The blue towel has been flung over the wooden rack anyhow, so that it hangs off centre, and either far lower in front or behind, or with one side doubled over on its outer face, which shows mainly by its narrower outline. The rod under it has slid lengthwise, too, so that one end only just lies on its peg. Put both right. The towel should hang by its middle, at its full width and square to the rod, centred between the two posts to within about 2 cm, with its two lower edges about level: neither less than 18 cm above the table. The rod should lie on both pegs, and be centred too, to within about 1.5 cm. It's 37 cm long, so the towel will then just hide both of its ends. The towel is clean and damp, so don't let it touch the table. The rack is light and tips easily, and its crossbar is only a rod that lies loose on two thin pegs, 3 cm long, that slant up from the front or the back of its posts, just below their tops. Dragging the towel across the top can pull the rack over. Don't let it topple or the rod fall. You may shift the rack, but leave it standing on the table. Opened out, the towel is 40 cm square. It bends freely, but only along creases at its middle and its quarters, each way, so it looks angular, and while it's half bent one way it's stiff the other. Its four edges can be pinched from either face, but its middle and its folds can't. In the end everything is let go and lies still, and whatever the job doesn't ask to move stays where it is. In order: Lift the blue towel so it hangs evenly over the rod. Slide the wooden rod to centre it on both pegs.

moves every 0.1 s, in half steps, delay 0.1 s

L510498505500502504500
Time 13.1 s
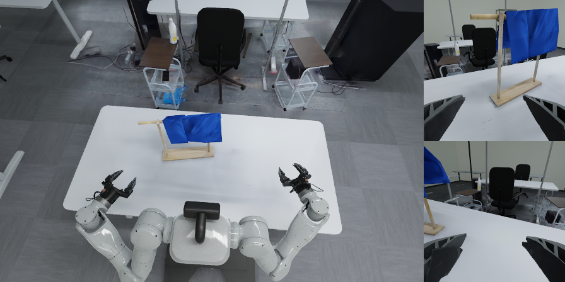C562 R603772353472527592596500529079e575788240 L398770343544527586589502454079e420783234

L519496512499504510500
L544490528498510522500e467474487
L566486541498516530500e451468490
L588490549499524538500
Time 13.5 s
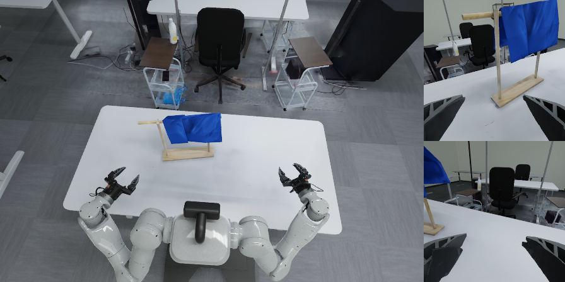C562 R603772353472527592596500529079e575788240 L404769347543533584586511451079e415781234

L595490556499528540500
L599492562503530538495
L598496566507530538495
L600504566511532535500
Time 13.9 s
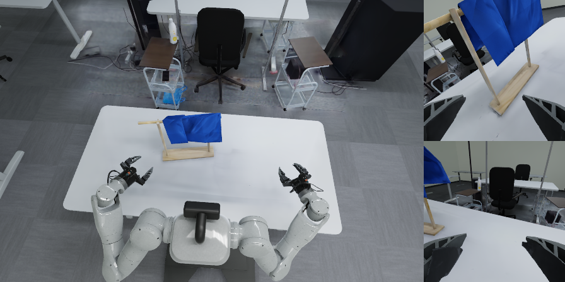C562 R603772353472527592596500529079e575788240 L422767360547545576569535437076e401776241

L602510566515532533500
L601516560521528530500
L601520556524526528500
L608524543532524525494
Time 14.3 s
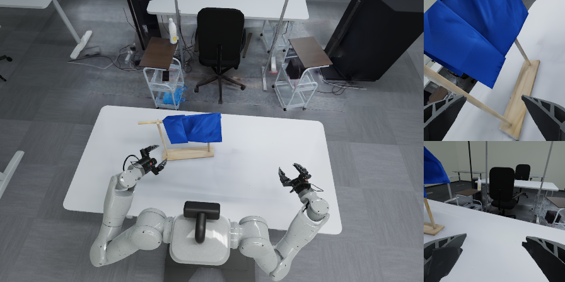C562 R603772353472527592596500529079e575788240 L441769374550547573544559433075e388770255

L607526537538520525494
L614528521542518525495
L613526513548516522500
L610528501552516518500
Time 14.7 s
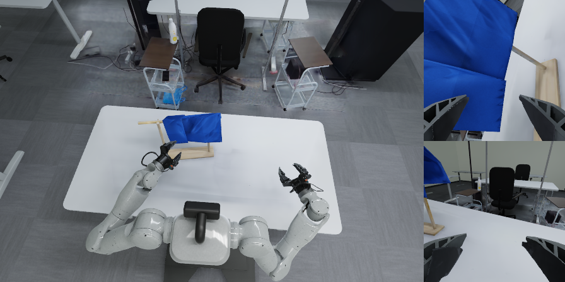C562 R603772353472527592596500529079e575788240 L462772383550531581523585453068e385768265

L602530498555516516500
L590532497555518512500
L580532497555520510500
L565532505555522508495
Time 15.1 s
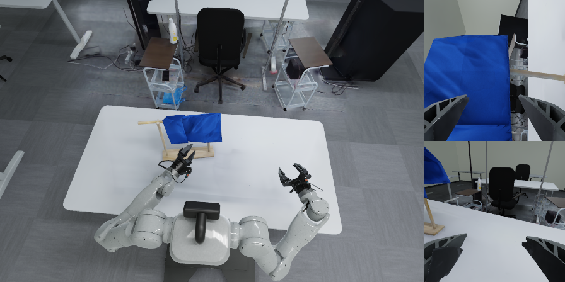C562 R603772353472527592596500529079e575788240 L481775383558500581508599494067e390775271

L557530509555524506495
L541528515551520506500
L534524517545518504500
L521518514528514502500
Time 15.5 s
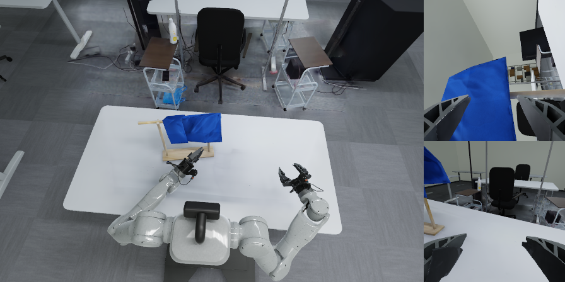C562 R603772353472527592596500529079e575788240 L492779383571472564507594534063e398783278

L513514513516508501500
L506506505508504501500
L502504504
hold
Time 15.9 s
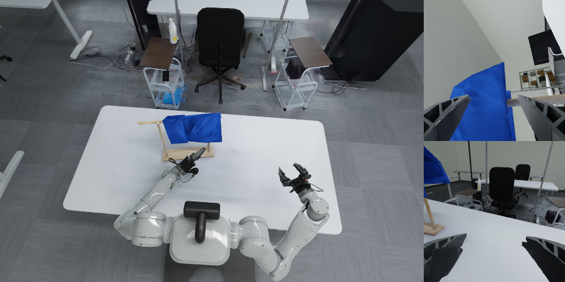C562 R603772353472527592596500529079e575788240 L495781385575465557508590544063e403786284

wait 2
L509498507
L517494515
L530486524
L537482531
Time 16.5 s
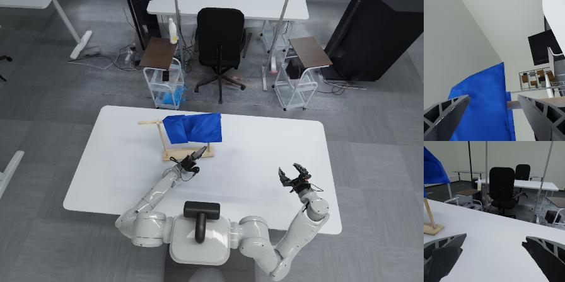C562 R603772353472527592596500529079e575788240 L497780387575466557508590543063e405787286

L541478533
L541478535
L541480531
L537480529
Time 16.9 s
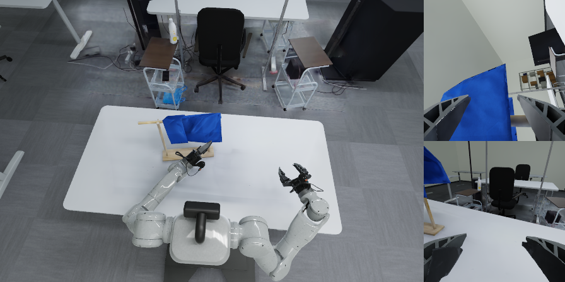C562 R603772353472527592596500529079e575788240 L505776394575466557508590543063e411789291

L524484504504500500488
L512486479508500499488
L505490461510500499484
L500490454510500499489
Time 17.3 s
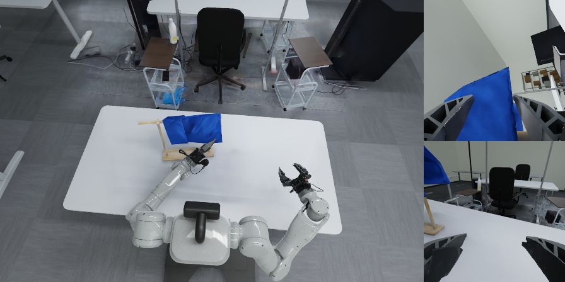C562 R603772353472527592596500529079e575788240 L509773394575464556508588547049e413790293

L498486454510500499484
L498480456512498499488
L499476460512498499483
L499476462510500499488
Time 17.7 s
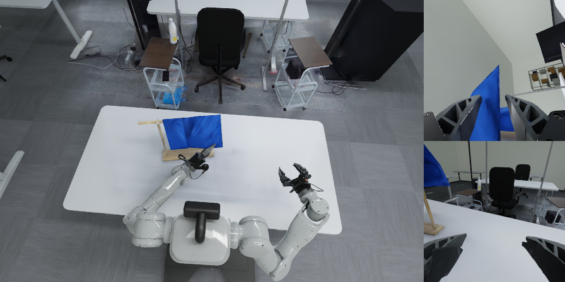C562 R603772353472527592596500529079e575788240 L509770385574459553507584554028e411790289

L498482474506500500484
L499488484502500500488
L497492492502500500485
L498494496502500500488
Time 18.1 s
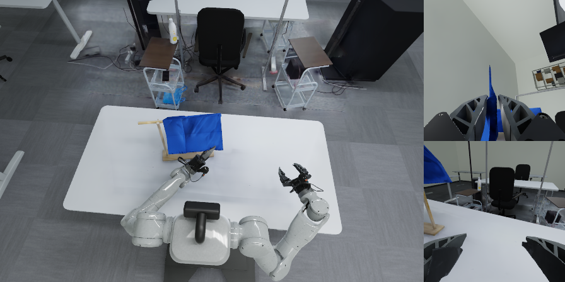C562 R603772353472527592596500529079e575788240 L509767380574457552508582557013e409789286

L498496498500500498489
L498496500500500498489
hold
hold
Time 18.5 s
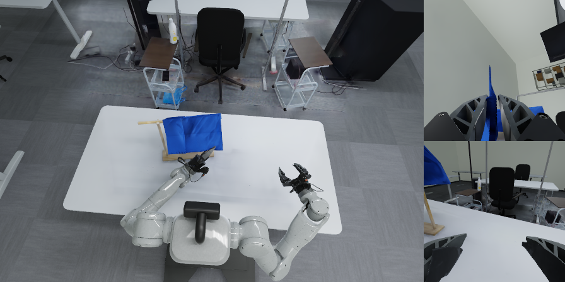C562 R603772353472527592596500529079e575788240 L509767380574457551508582557012e409789286

hold
hold
hold
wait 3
L501494492502498502490
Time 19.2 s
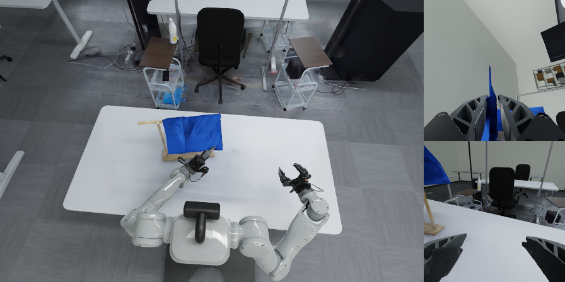C562 R603772353472527592596500529079e575788240 L509766380574457551508582557012e409789286

L503490486
L504478474502498502490
L503468466504498504490
L503450462506498503490
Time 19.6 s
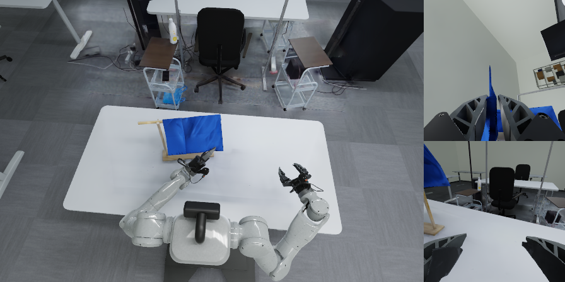C562 R603772353472527592596500529079e575788240 L509763376574457552506581559012e407789284

L501440464506498505490
L500426476502500506490
L499418488498498506490
R490498505502498498500 L498410506493498507490
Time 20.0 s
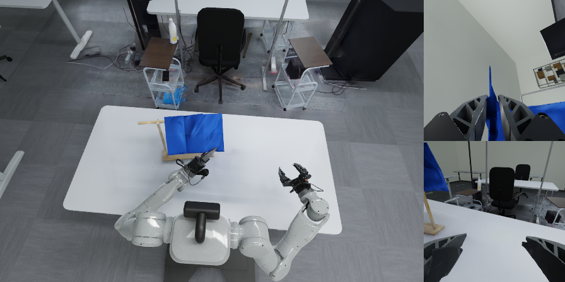C562 R603772353472527592596500529079e575788240 L510751371575459553502580559012e403786283

R481494508502496494500 L500408520489498507490
R455488520503490488500 L497406536485496507490
R438484527506486481500 L498408546480496506490
R417478535508480477494 L499412556476496504490
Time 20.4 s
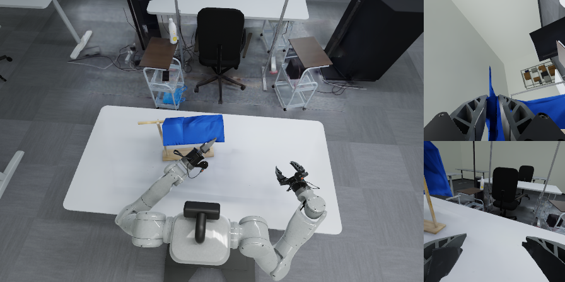C562 R597771355470527591594493533079e575788241 L509735378575472559496588547012e404784292

R405474540510478475494 L499416564474496504490
R399472540512476473494 L498418570474496502490
R397474541512476473500 L498420576472496500490
R397474539512478475500 L496420577472494498490
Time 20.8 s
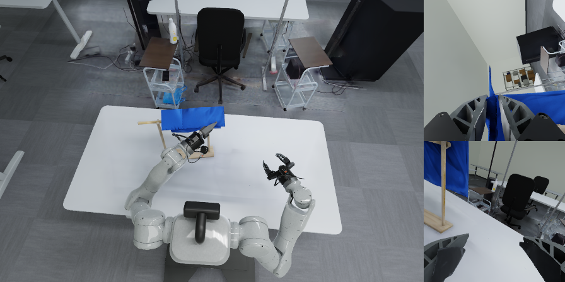C562 R579766363461527588585474546072e578787244 L510720391575488565493596526012e413780311

R395472537514478475500 L494418575474494498490
R392472535516478473495 L496418573478494498490
R392474535518480472495 L494416573480494496490
R392474533518480474494 L493420567477494492490
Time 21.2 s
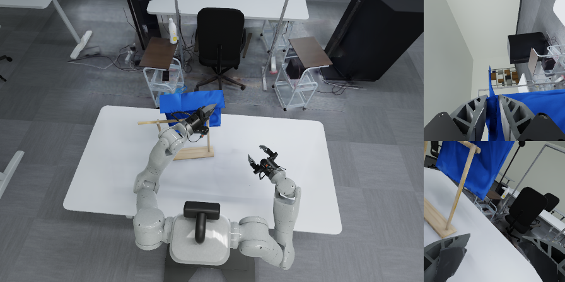C562 R558761371454526585571453553068e583786251 L509705406573501569493600506012e424767329

R390476529518480474500 L491422565477492486490
R392474529522482474500 L493428557477484470490
R390476527524484476500 L492436549476476456490
R390476525526484476495 L493444541476476450490
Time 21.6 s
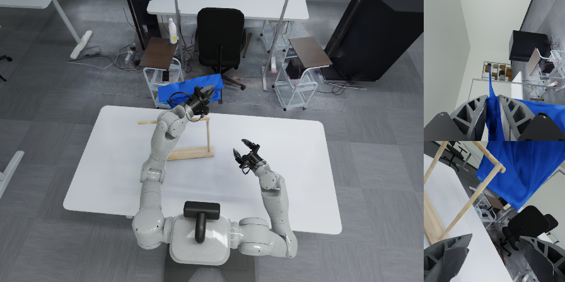C562 R537757378450524583554434552063e587784262 L508690419566501575511599488012e434756338

R388476523526484476495 L491444539475474446490
R390478523530486477494 L491446539475472446490
R392480525532486477500 L495446537475474446490
R390484523532488479495 L495444537475474446490
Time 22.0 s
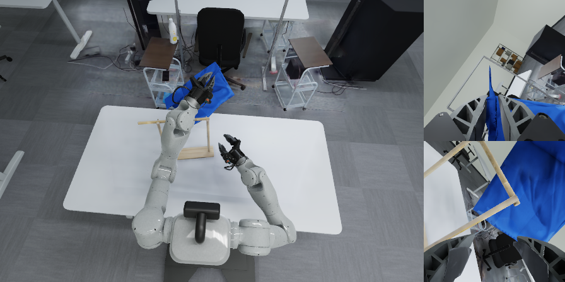C562 R516752384446515583536415539056e587784275 L506679427548493587552582478012e449752340

R390480525534490479500 L493444537475474446490
R386482523537488481500 L493442537475488446490
R388482523539488481500 L493442539477504446490e576430492
R390486525539492481495 L486438545479524445490
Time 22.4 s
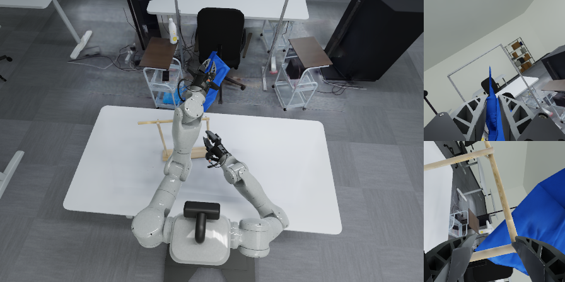C562 R494748390442502581520403516052e580785288 L504667435534493594583550474012e465741340

R390484525541494481495 L488434547481544445490
R401488520537494483495 L478432548484546449490
R415490519533494485500 L480434544486546451490
R443496515521496488500 L485454531489532463490
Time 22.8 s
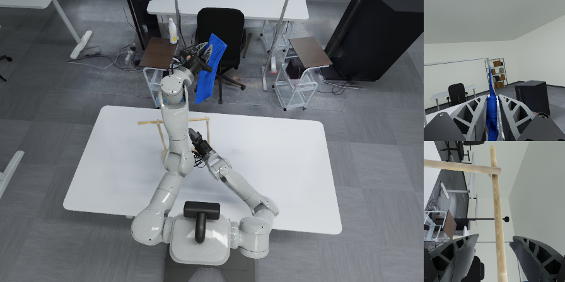C562 R474745395438486578506401487046e571785298 L502653444557486581582512444012e467724340

R463498509511498493500 L490472521492520477490
R482496503506500498500 L499486510497512490490
R492498501 L496496504
hold
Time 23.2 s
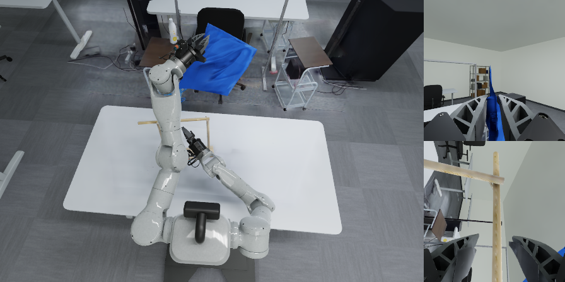C562 R468745396437483576502402480046e567784302 L501648448565481573574498433012e462714341

hold
hold
hold
hold
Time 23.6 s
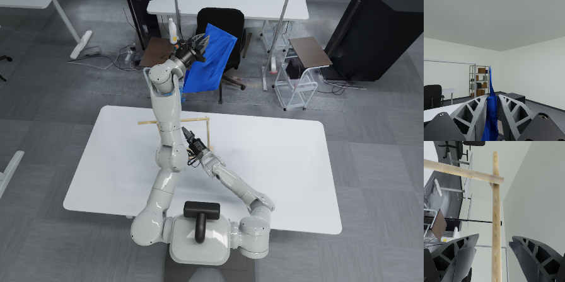C562 R467744396437483576502402480046e566784302 L501648448565481573574498433012e462714341

hold
hold
hold
hold
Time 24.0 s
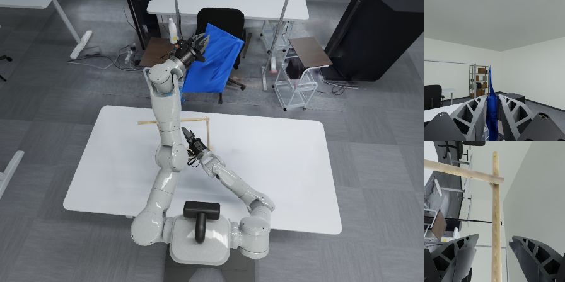C562 R467744396437483576502402480046e566784302 L501648448565481573574498433012e462714341

hold
hold
hold
hold
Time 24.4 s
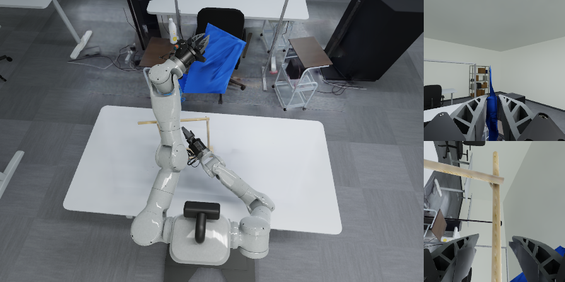C562 R467744396437483576502402480046e566784302 L501648448565481573574498433012e462714341

hold
hold
hold
hold
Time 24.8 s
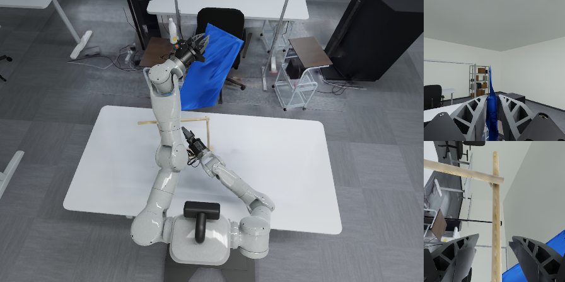C562 R467744396437483576502402480046e566784302 L500648448565481573574498433012e462714341

hold
hold
hold
hold
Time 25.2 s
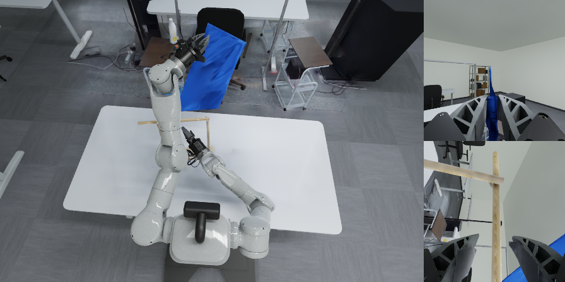C562 R467744396437483576502402480046e566784302 L501648448565481573574498433012e462714341

hold
hold
hold
hold
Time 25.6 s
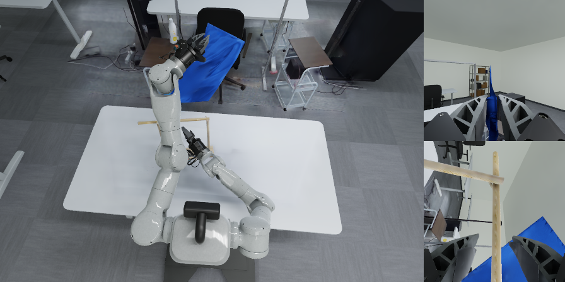C562 R467744396437483576502402480046e566784302 L501648448565481573574498433012e462714341

hold
hold
hold
hold
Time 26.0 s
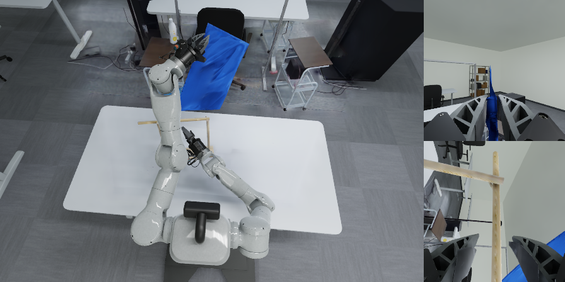C562 R467744396437483576502402480046e566784302 L501648448565481573574498433012e462714341

hold
hold
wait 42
R495498506
R487496513
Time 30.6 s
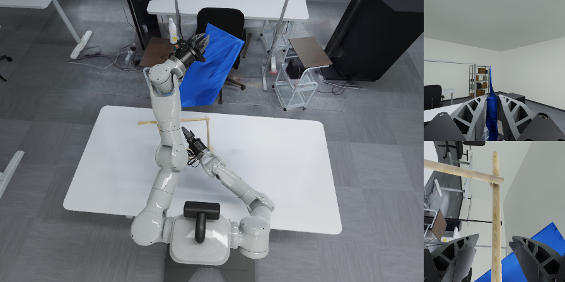C562 R467744397437483576502402480046e566784303 L501648448565481573574498433012e462714341

R478492524502498500493
R471490533502498498493
R469488537500500498492
R467486535500500500495
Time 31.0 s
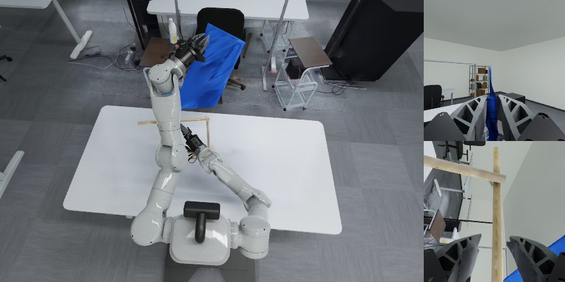C562 R463743402437483576501402479038e561782307 L501648448565481573574498433012e462714341

R471488533500500500491
R474488528500500500493
R485492515502500500484
R494496504502500500487
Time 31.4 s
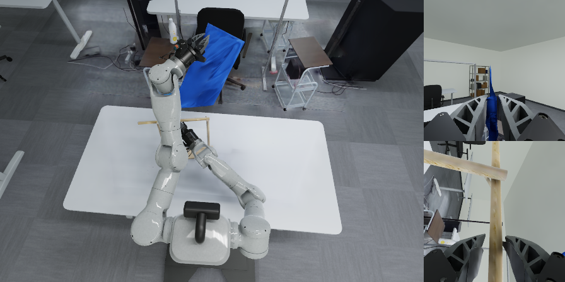C562 R458741408437483576501402480026e555780312 L501648448565481573574498433012e462714341

R498500500500500500488
R498498498500498500494
R500498498500498500495
R500498500500500500495
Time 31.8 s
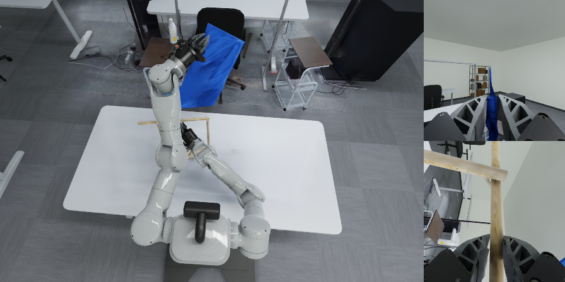C562 R457741408437483575501402479016e555780312 L501648448565481573574498433012e462714341

R502498500500500500495
R502498500500500500505
hold
hold
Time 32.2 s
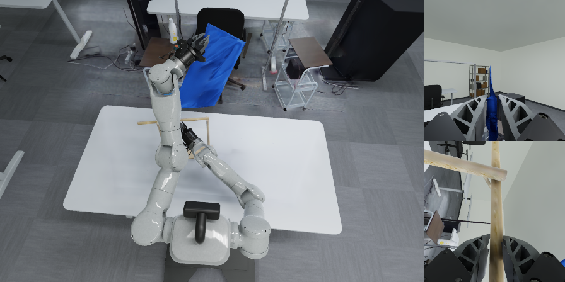C562 R457741408437483576501402479016e555780312 L501648448565481573574498433012e462714341

hold
hold
hold
hold
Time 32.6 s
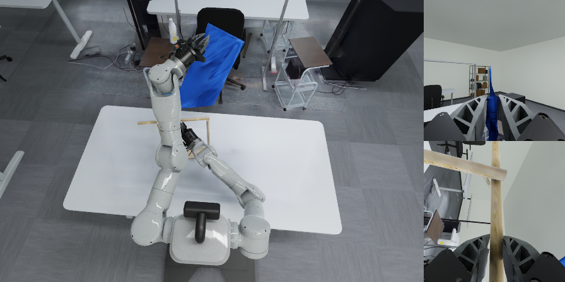C562 R457741408437483576501402479016e555780312 L501648448565481573574498433012e462714341

hold
hold
hold
hold
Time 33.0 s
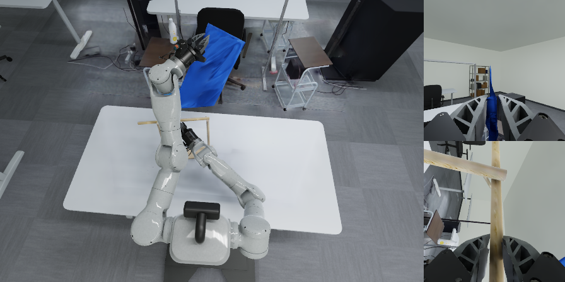C562 R457741408437483576501402479016e555780312 L501648448565481573574498433012e462714341

hold
hold
hold
hold
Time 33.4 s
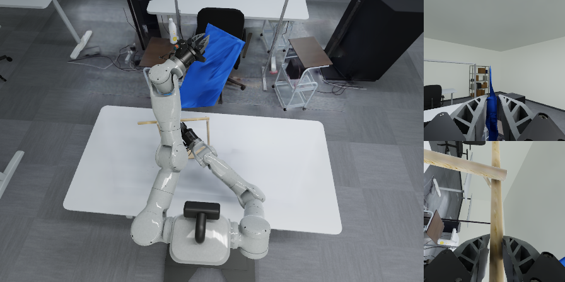C562 R457741408437483576501402480016e555780312 L501648448565481573574498433012e462714341

hold
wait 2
R508500501
R516500503
R528500504
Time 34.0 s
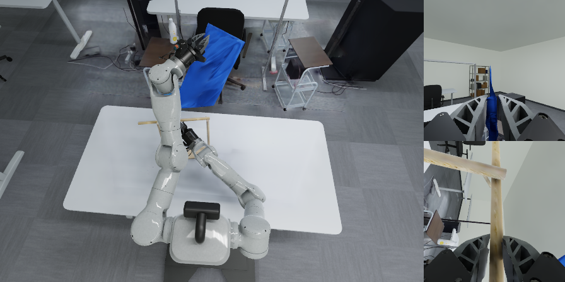C562 R458741409436483575501402479016e556780312 L501648448565481573574498433012e462714341

R536502503
R539504505
R534504503
R526504502500500500508
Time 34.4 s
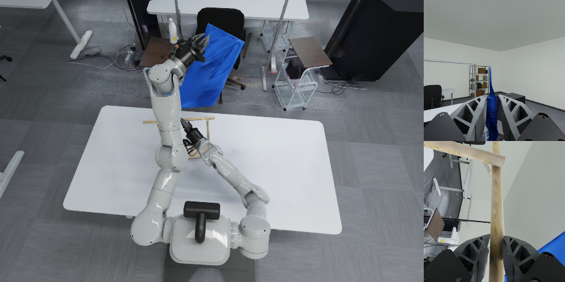C562 R465740409436483575501402479015e560780311 L501648448565481573574498433012e462714341

R518504501
R510504501500502500514
R504504500500500500512
R500504500500500500514
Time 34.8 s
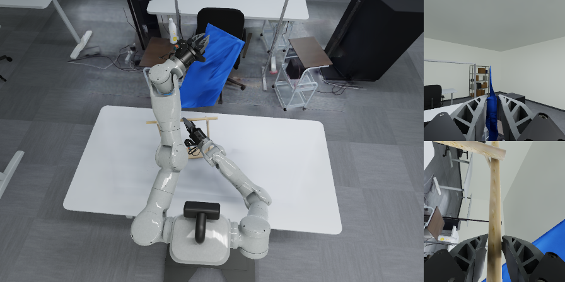C562 R468741409436483575501402479024e562780310 L501648448565481573574498433012e462714341

R500504502500500500508
R500504502498500500505
R500504502
hold
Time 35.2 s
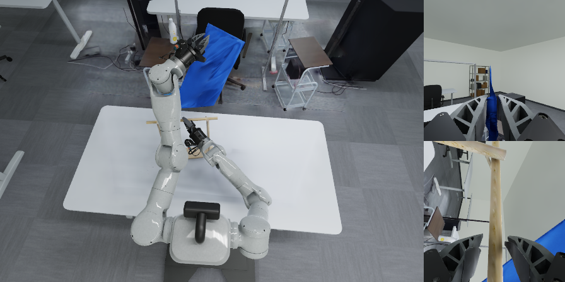C562 R468741409436483575501402479035e562780310 L501648448565481573574498433012e462714341

hold
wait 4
R507502491 L502502498504492506490
R513504483 L502504498509486511490
R529510467 L508512495520474524490
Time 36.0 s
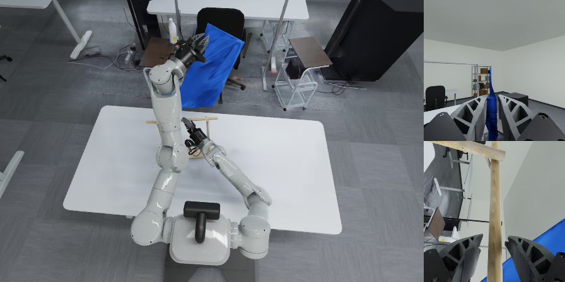C562 R469741408436483575501402480035e564780308 L500648447563481575577502436012e463716341

R542512454 L506514496531460534490
R558514443500502500507 L515518489533458539490
R567512438500502500507 L515520487535458541490
R579510435500500500507 L513526483534470545490e476570506
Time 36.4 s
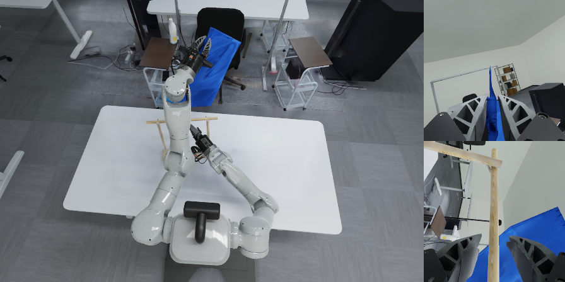C562 R478743398436483575502402479040e573782300 L501651447545477586587534464012e467727340

R585508435 L514538481528484550490e451562512
R592510444500498498505 L502548478525496556490
R596512452500494498500 L508554471519510559490
R606512473502490496500 L500554472519512561490
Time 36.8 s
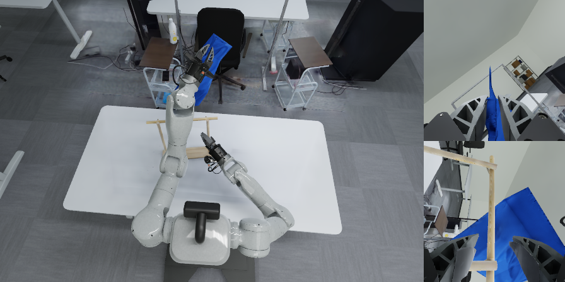C562 R495744386435482574503402479047e588780284 L504659442548477585569569480012e459738342

R611516489502486494500 L500554470517514561490
R618518500502486494505 L500556470515514561490
R619518502501486492505 L500552470517514561490
R619518504501486492500 L502548472517514557490
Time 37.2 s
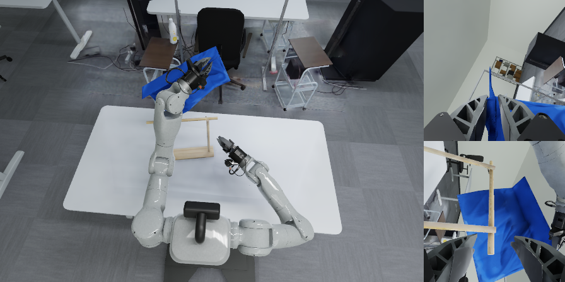C562 R516746382425483564504403478051e602768272 L504671436564493576529595485012e445741343

R619516504502486494500 L500544472516514553490
R617518504502486494500 L500532480511510539490
R617516504502486494500 L499518488506506526490
R613512505502488494506 L502506494503504512490
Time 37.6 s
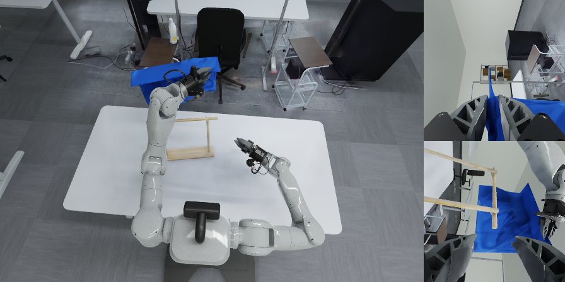C562 R539749381417485553503403477053e608759269 L504679431571509570495600493012e437739343

R609506505502488494506
R581502505502492498500e508476525
R553496510502496500500e518450523
R522504504
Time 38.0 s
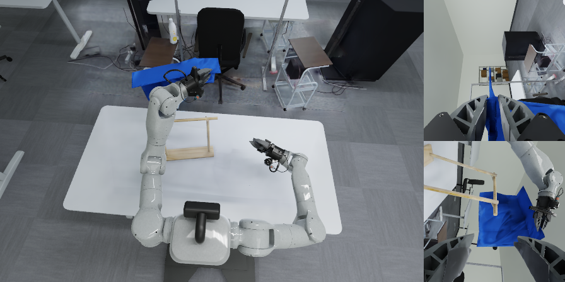C562 R557750381412485545504403476058e609756272 L504680431571510570492599494012e436738344

R508500503
hold
hold
hold
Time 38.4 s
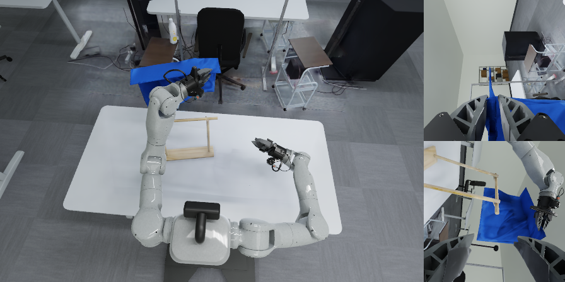C562 R559751382411487545502403476058e610753273 L504680431571510570492599494012e436738344

hold
hold
hold
hold
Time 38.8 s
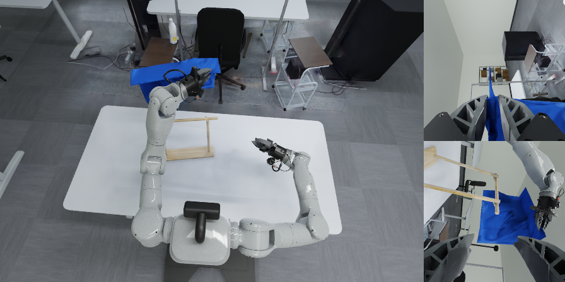C562 R559751382411487545502403476058e610752273 L504680431571510570492599494012e436738344

hold
hold
hold
hold
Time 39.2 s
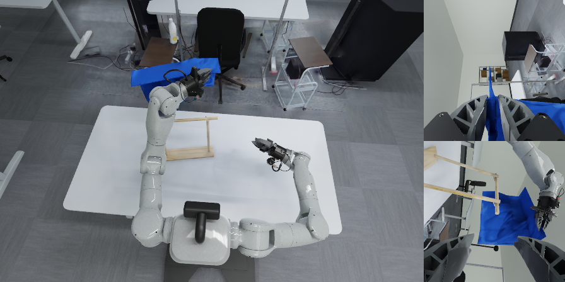C562 R559751382411487545502403476058e610752273 L504680431571510570492599494012e436738344

hold
hold
hold
hold
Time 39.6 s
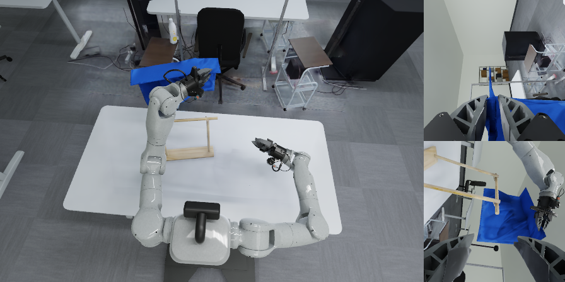C562 R559751382411487545502403476058e610752273 L504680431571510570492599494012e436738344

hold
hold
hold
hold
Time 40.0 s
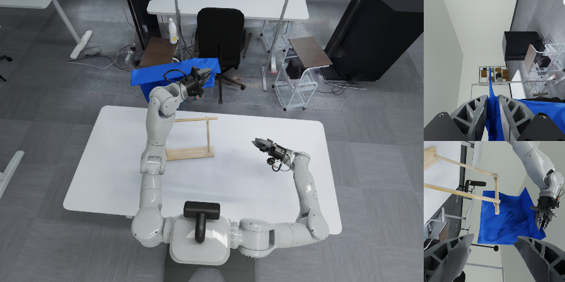C562 R559751382411487545502403476058e610752273 L504680431571510570492599494012e436738344

hold
hold
hold
hold
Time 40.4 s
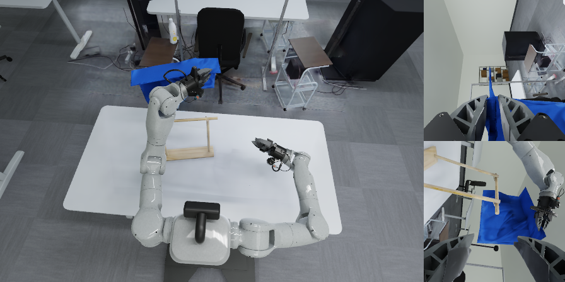C562 R559751382411487545502403476058e610752273 L504680431571510570492599494012e436738344

hold
hold
hold
hold
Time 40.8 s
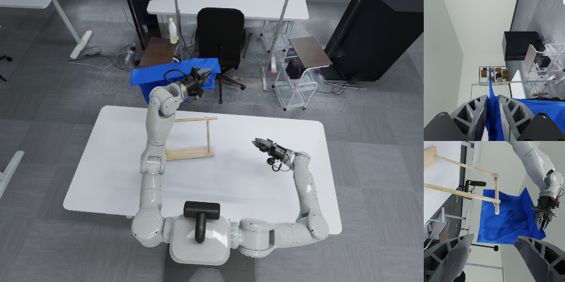C562 R559751382411487545502403476058e610752273 L504680431571510570492599494012e436738344

hold
hold
hold
hold
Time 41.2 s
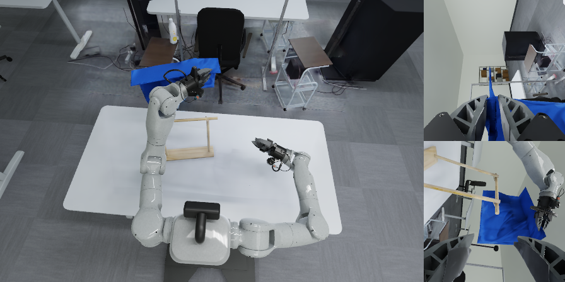C562 R559751382411487545502403476058e610752273 L504680431571510570492599494012e436738343

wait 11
L501508488502500500490
L502514478504500500490
L502528456508500501490
L503538438510500503490
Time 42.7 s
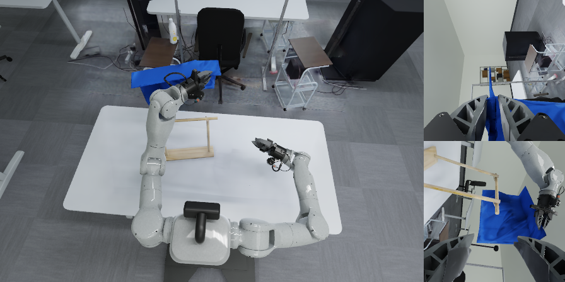C562 R559751382411487545502403476058e610752273 L504682427571509570492600496012e435742342

L506548425510502503490
L506550421512502503490
L506552421512500503490
L506550421512502503490
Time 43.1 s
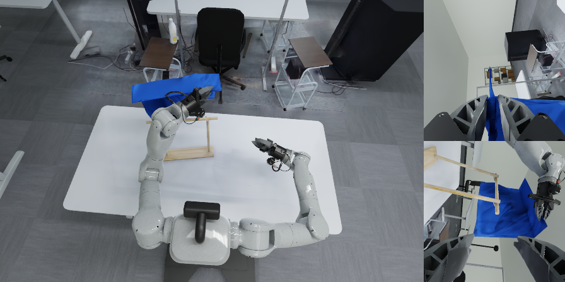C562 R559751382411487545502403476058e610752273 L505691413571505570489599504012e430756337

L506550423514502503490
L504552427514500503490
L507558433516502503490
L507560439520502502490
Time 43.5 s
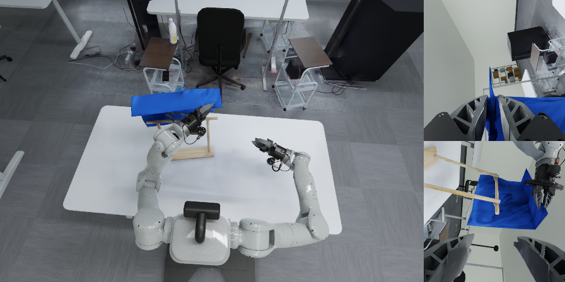C562 R559751382411487545502403476058e610752273 L506700398572498570487598516012e424769328

L506566445520502502490
L506566445520502502490
L504568450518502503490e475556412
L506568449518504503490e477548410
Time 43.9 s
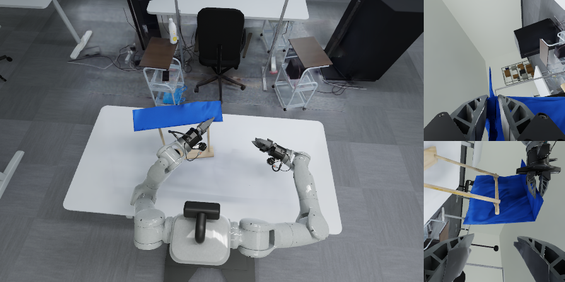C562 R559751382411487545502403476058e610752273 L507712387572487568486594532012e417781313

L505566457518502501490
L505568461518502501490
L505566463516502503490
L503566466514502503490
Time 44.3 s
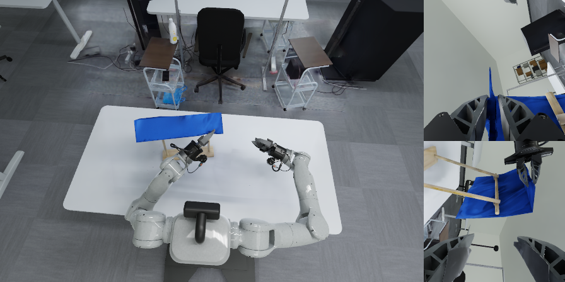C562 R559751382411487545502403476058e610752273 L507724378573477564486587547012e412788296

L502546474510502501490
L501534486504500500490
L500516496
L500510500
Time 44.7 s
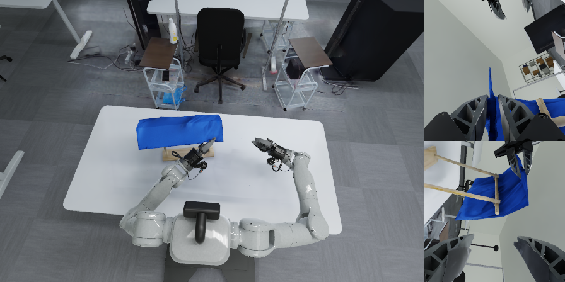C562 R559751382411487545502403476058e610752273 L508732374574473561486583554012e408789287

hold
hold
hold
L500510498
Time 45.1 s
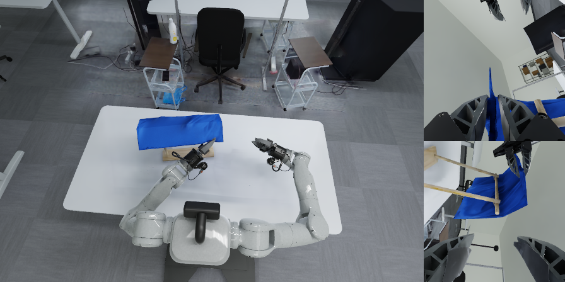C562 R559751382411487545502403476058e610752273 L508732374574473562486583553012e408789286

L502518494504500500490
L505538486508502497490
L506554481508502495490
L509568485504502496490
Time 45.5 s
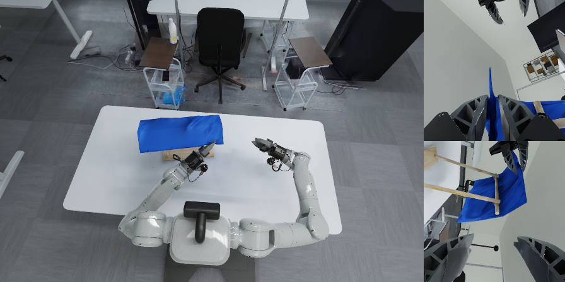C562 R559751382411487545502403476058e610752273 L508736371574468560488580558012e407789282

L507568487504502496490
L505570494502500496490
L506570498
L504566506500500496490
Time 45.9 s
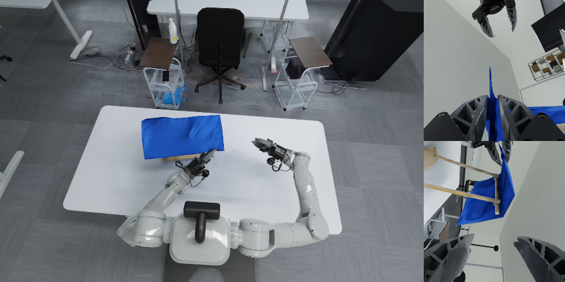C562 R559751382411487545502403476058e610752273 L510749369573463558491579561012e407790276

L503564514
L500562524498500498490
L498556530498502496490
L497546536
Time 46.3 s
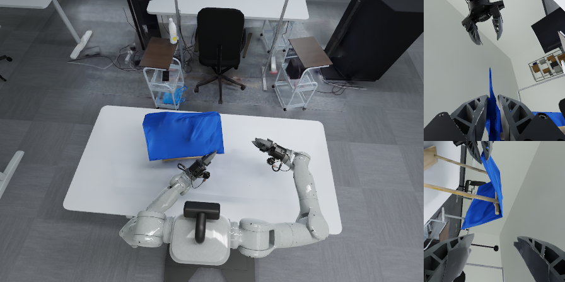C562 R559751382411487545502403476058e610752273 L510762372573461557494579561012e409791275

L497540540
L498526530
L500518520500502498490
L501508510
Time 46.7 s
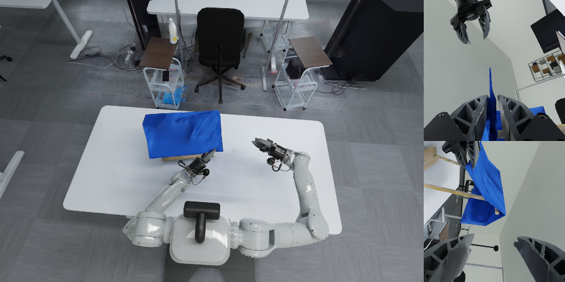C562 R559751382411487545502403476058e610752273 L509769378572461557495579561012e412792279

L500502506
hold
hold
hold
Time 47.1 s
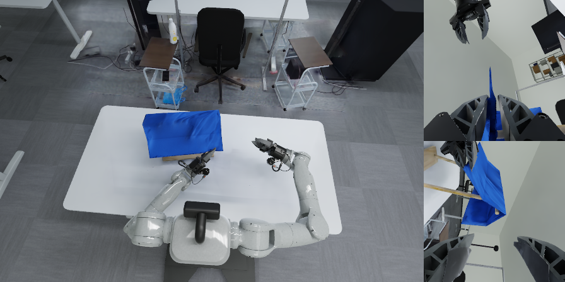C562 R559751382411487545502403476058e610752273 L509769379573460556496579561012e413792280

hold
hold
hold
hold
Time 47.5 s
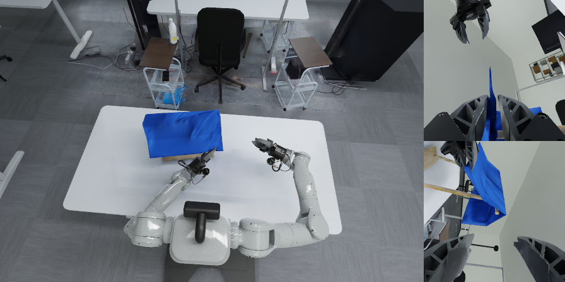C562 R559751382411487545502403476058e610752273 L509769379573460556496579561012e413792280

L500500500500500500509
hold
hold
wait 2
L496506504498500500521
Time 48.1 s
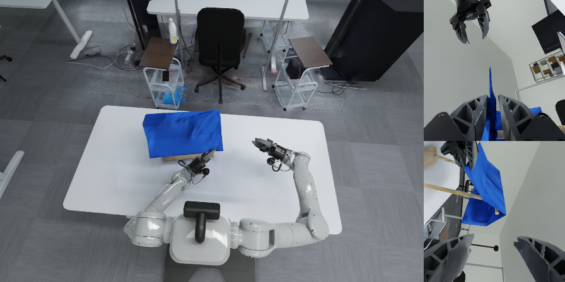C562 R559751382411487545502403476058e610752273 L509769379573460556496579561012e413792280

L493512511494500500521
L479524512488498499526
L466534507484498499516
L455540486482500501514
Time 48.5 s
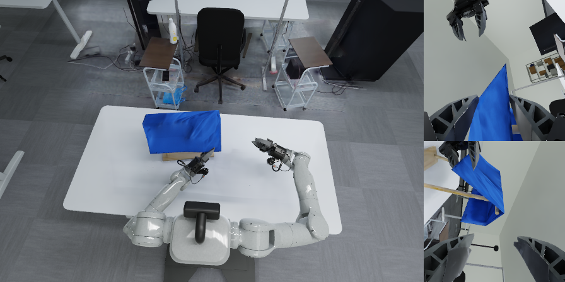C562 R559751382411487545502403476058e610752273 L507772381572463559497583556043e411792278

L447534468484500499507
L442528453484500499507
L439522443484500499500
L436512435482500499505
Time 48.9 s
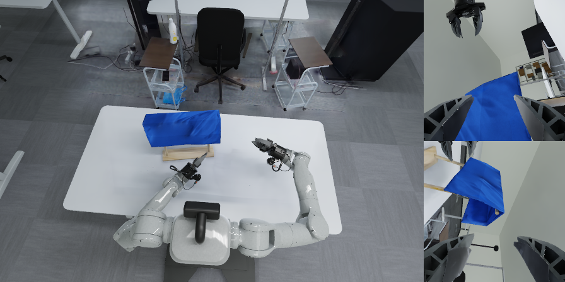C562 R559751382411487545502403476058e610752273 L496779374572470563497589545055e402786269

L436506431482500499500
L451502446488500501500
L469502460492500501500
L484500481
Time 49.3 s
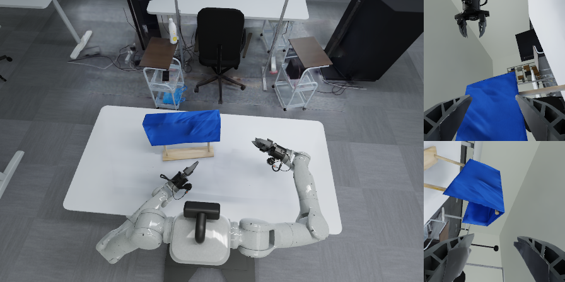C562 R559751382411487545502403476058e610752273 L485780363572477566498594535059e392775259

L496500494
hold
hold
hold
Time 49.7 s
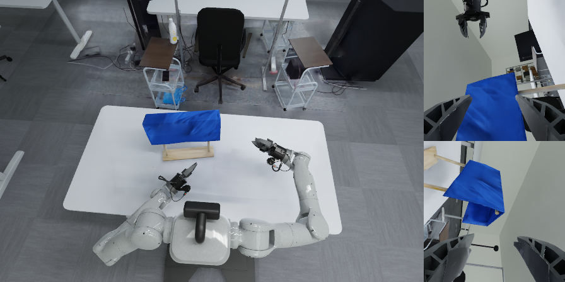C562 R559751382411487545502403476058e610752273 L483780361572478566498594534059e390773257

hold
hold
hold
hold
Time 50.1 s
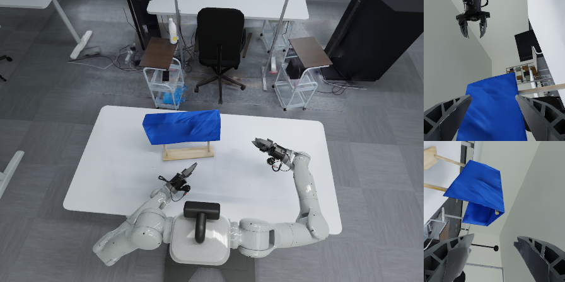C562 R559751382411487545502403476058e610752273 L483780361572478566498594534059e390773257

hold
hold
hold
hold
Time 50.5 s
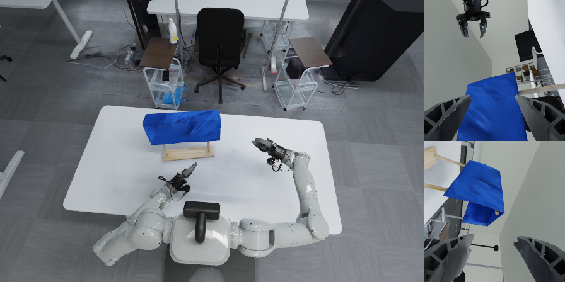C562 R559751382411487545502403476058e610752273 L483780361572478566498594534059e390773257

hold
hold
hold
hold
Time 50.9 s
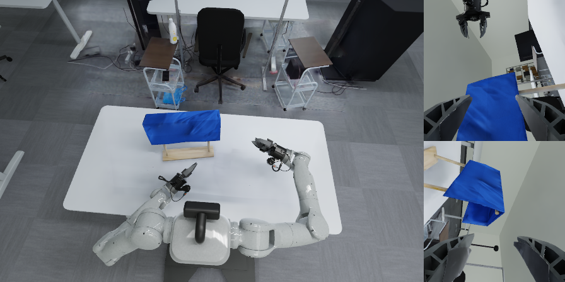C562 R559751382411487545502403476058e610752273 L483780361572478566498594534059e390773257

done
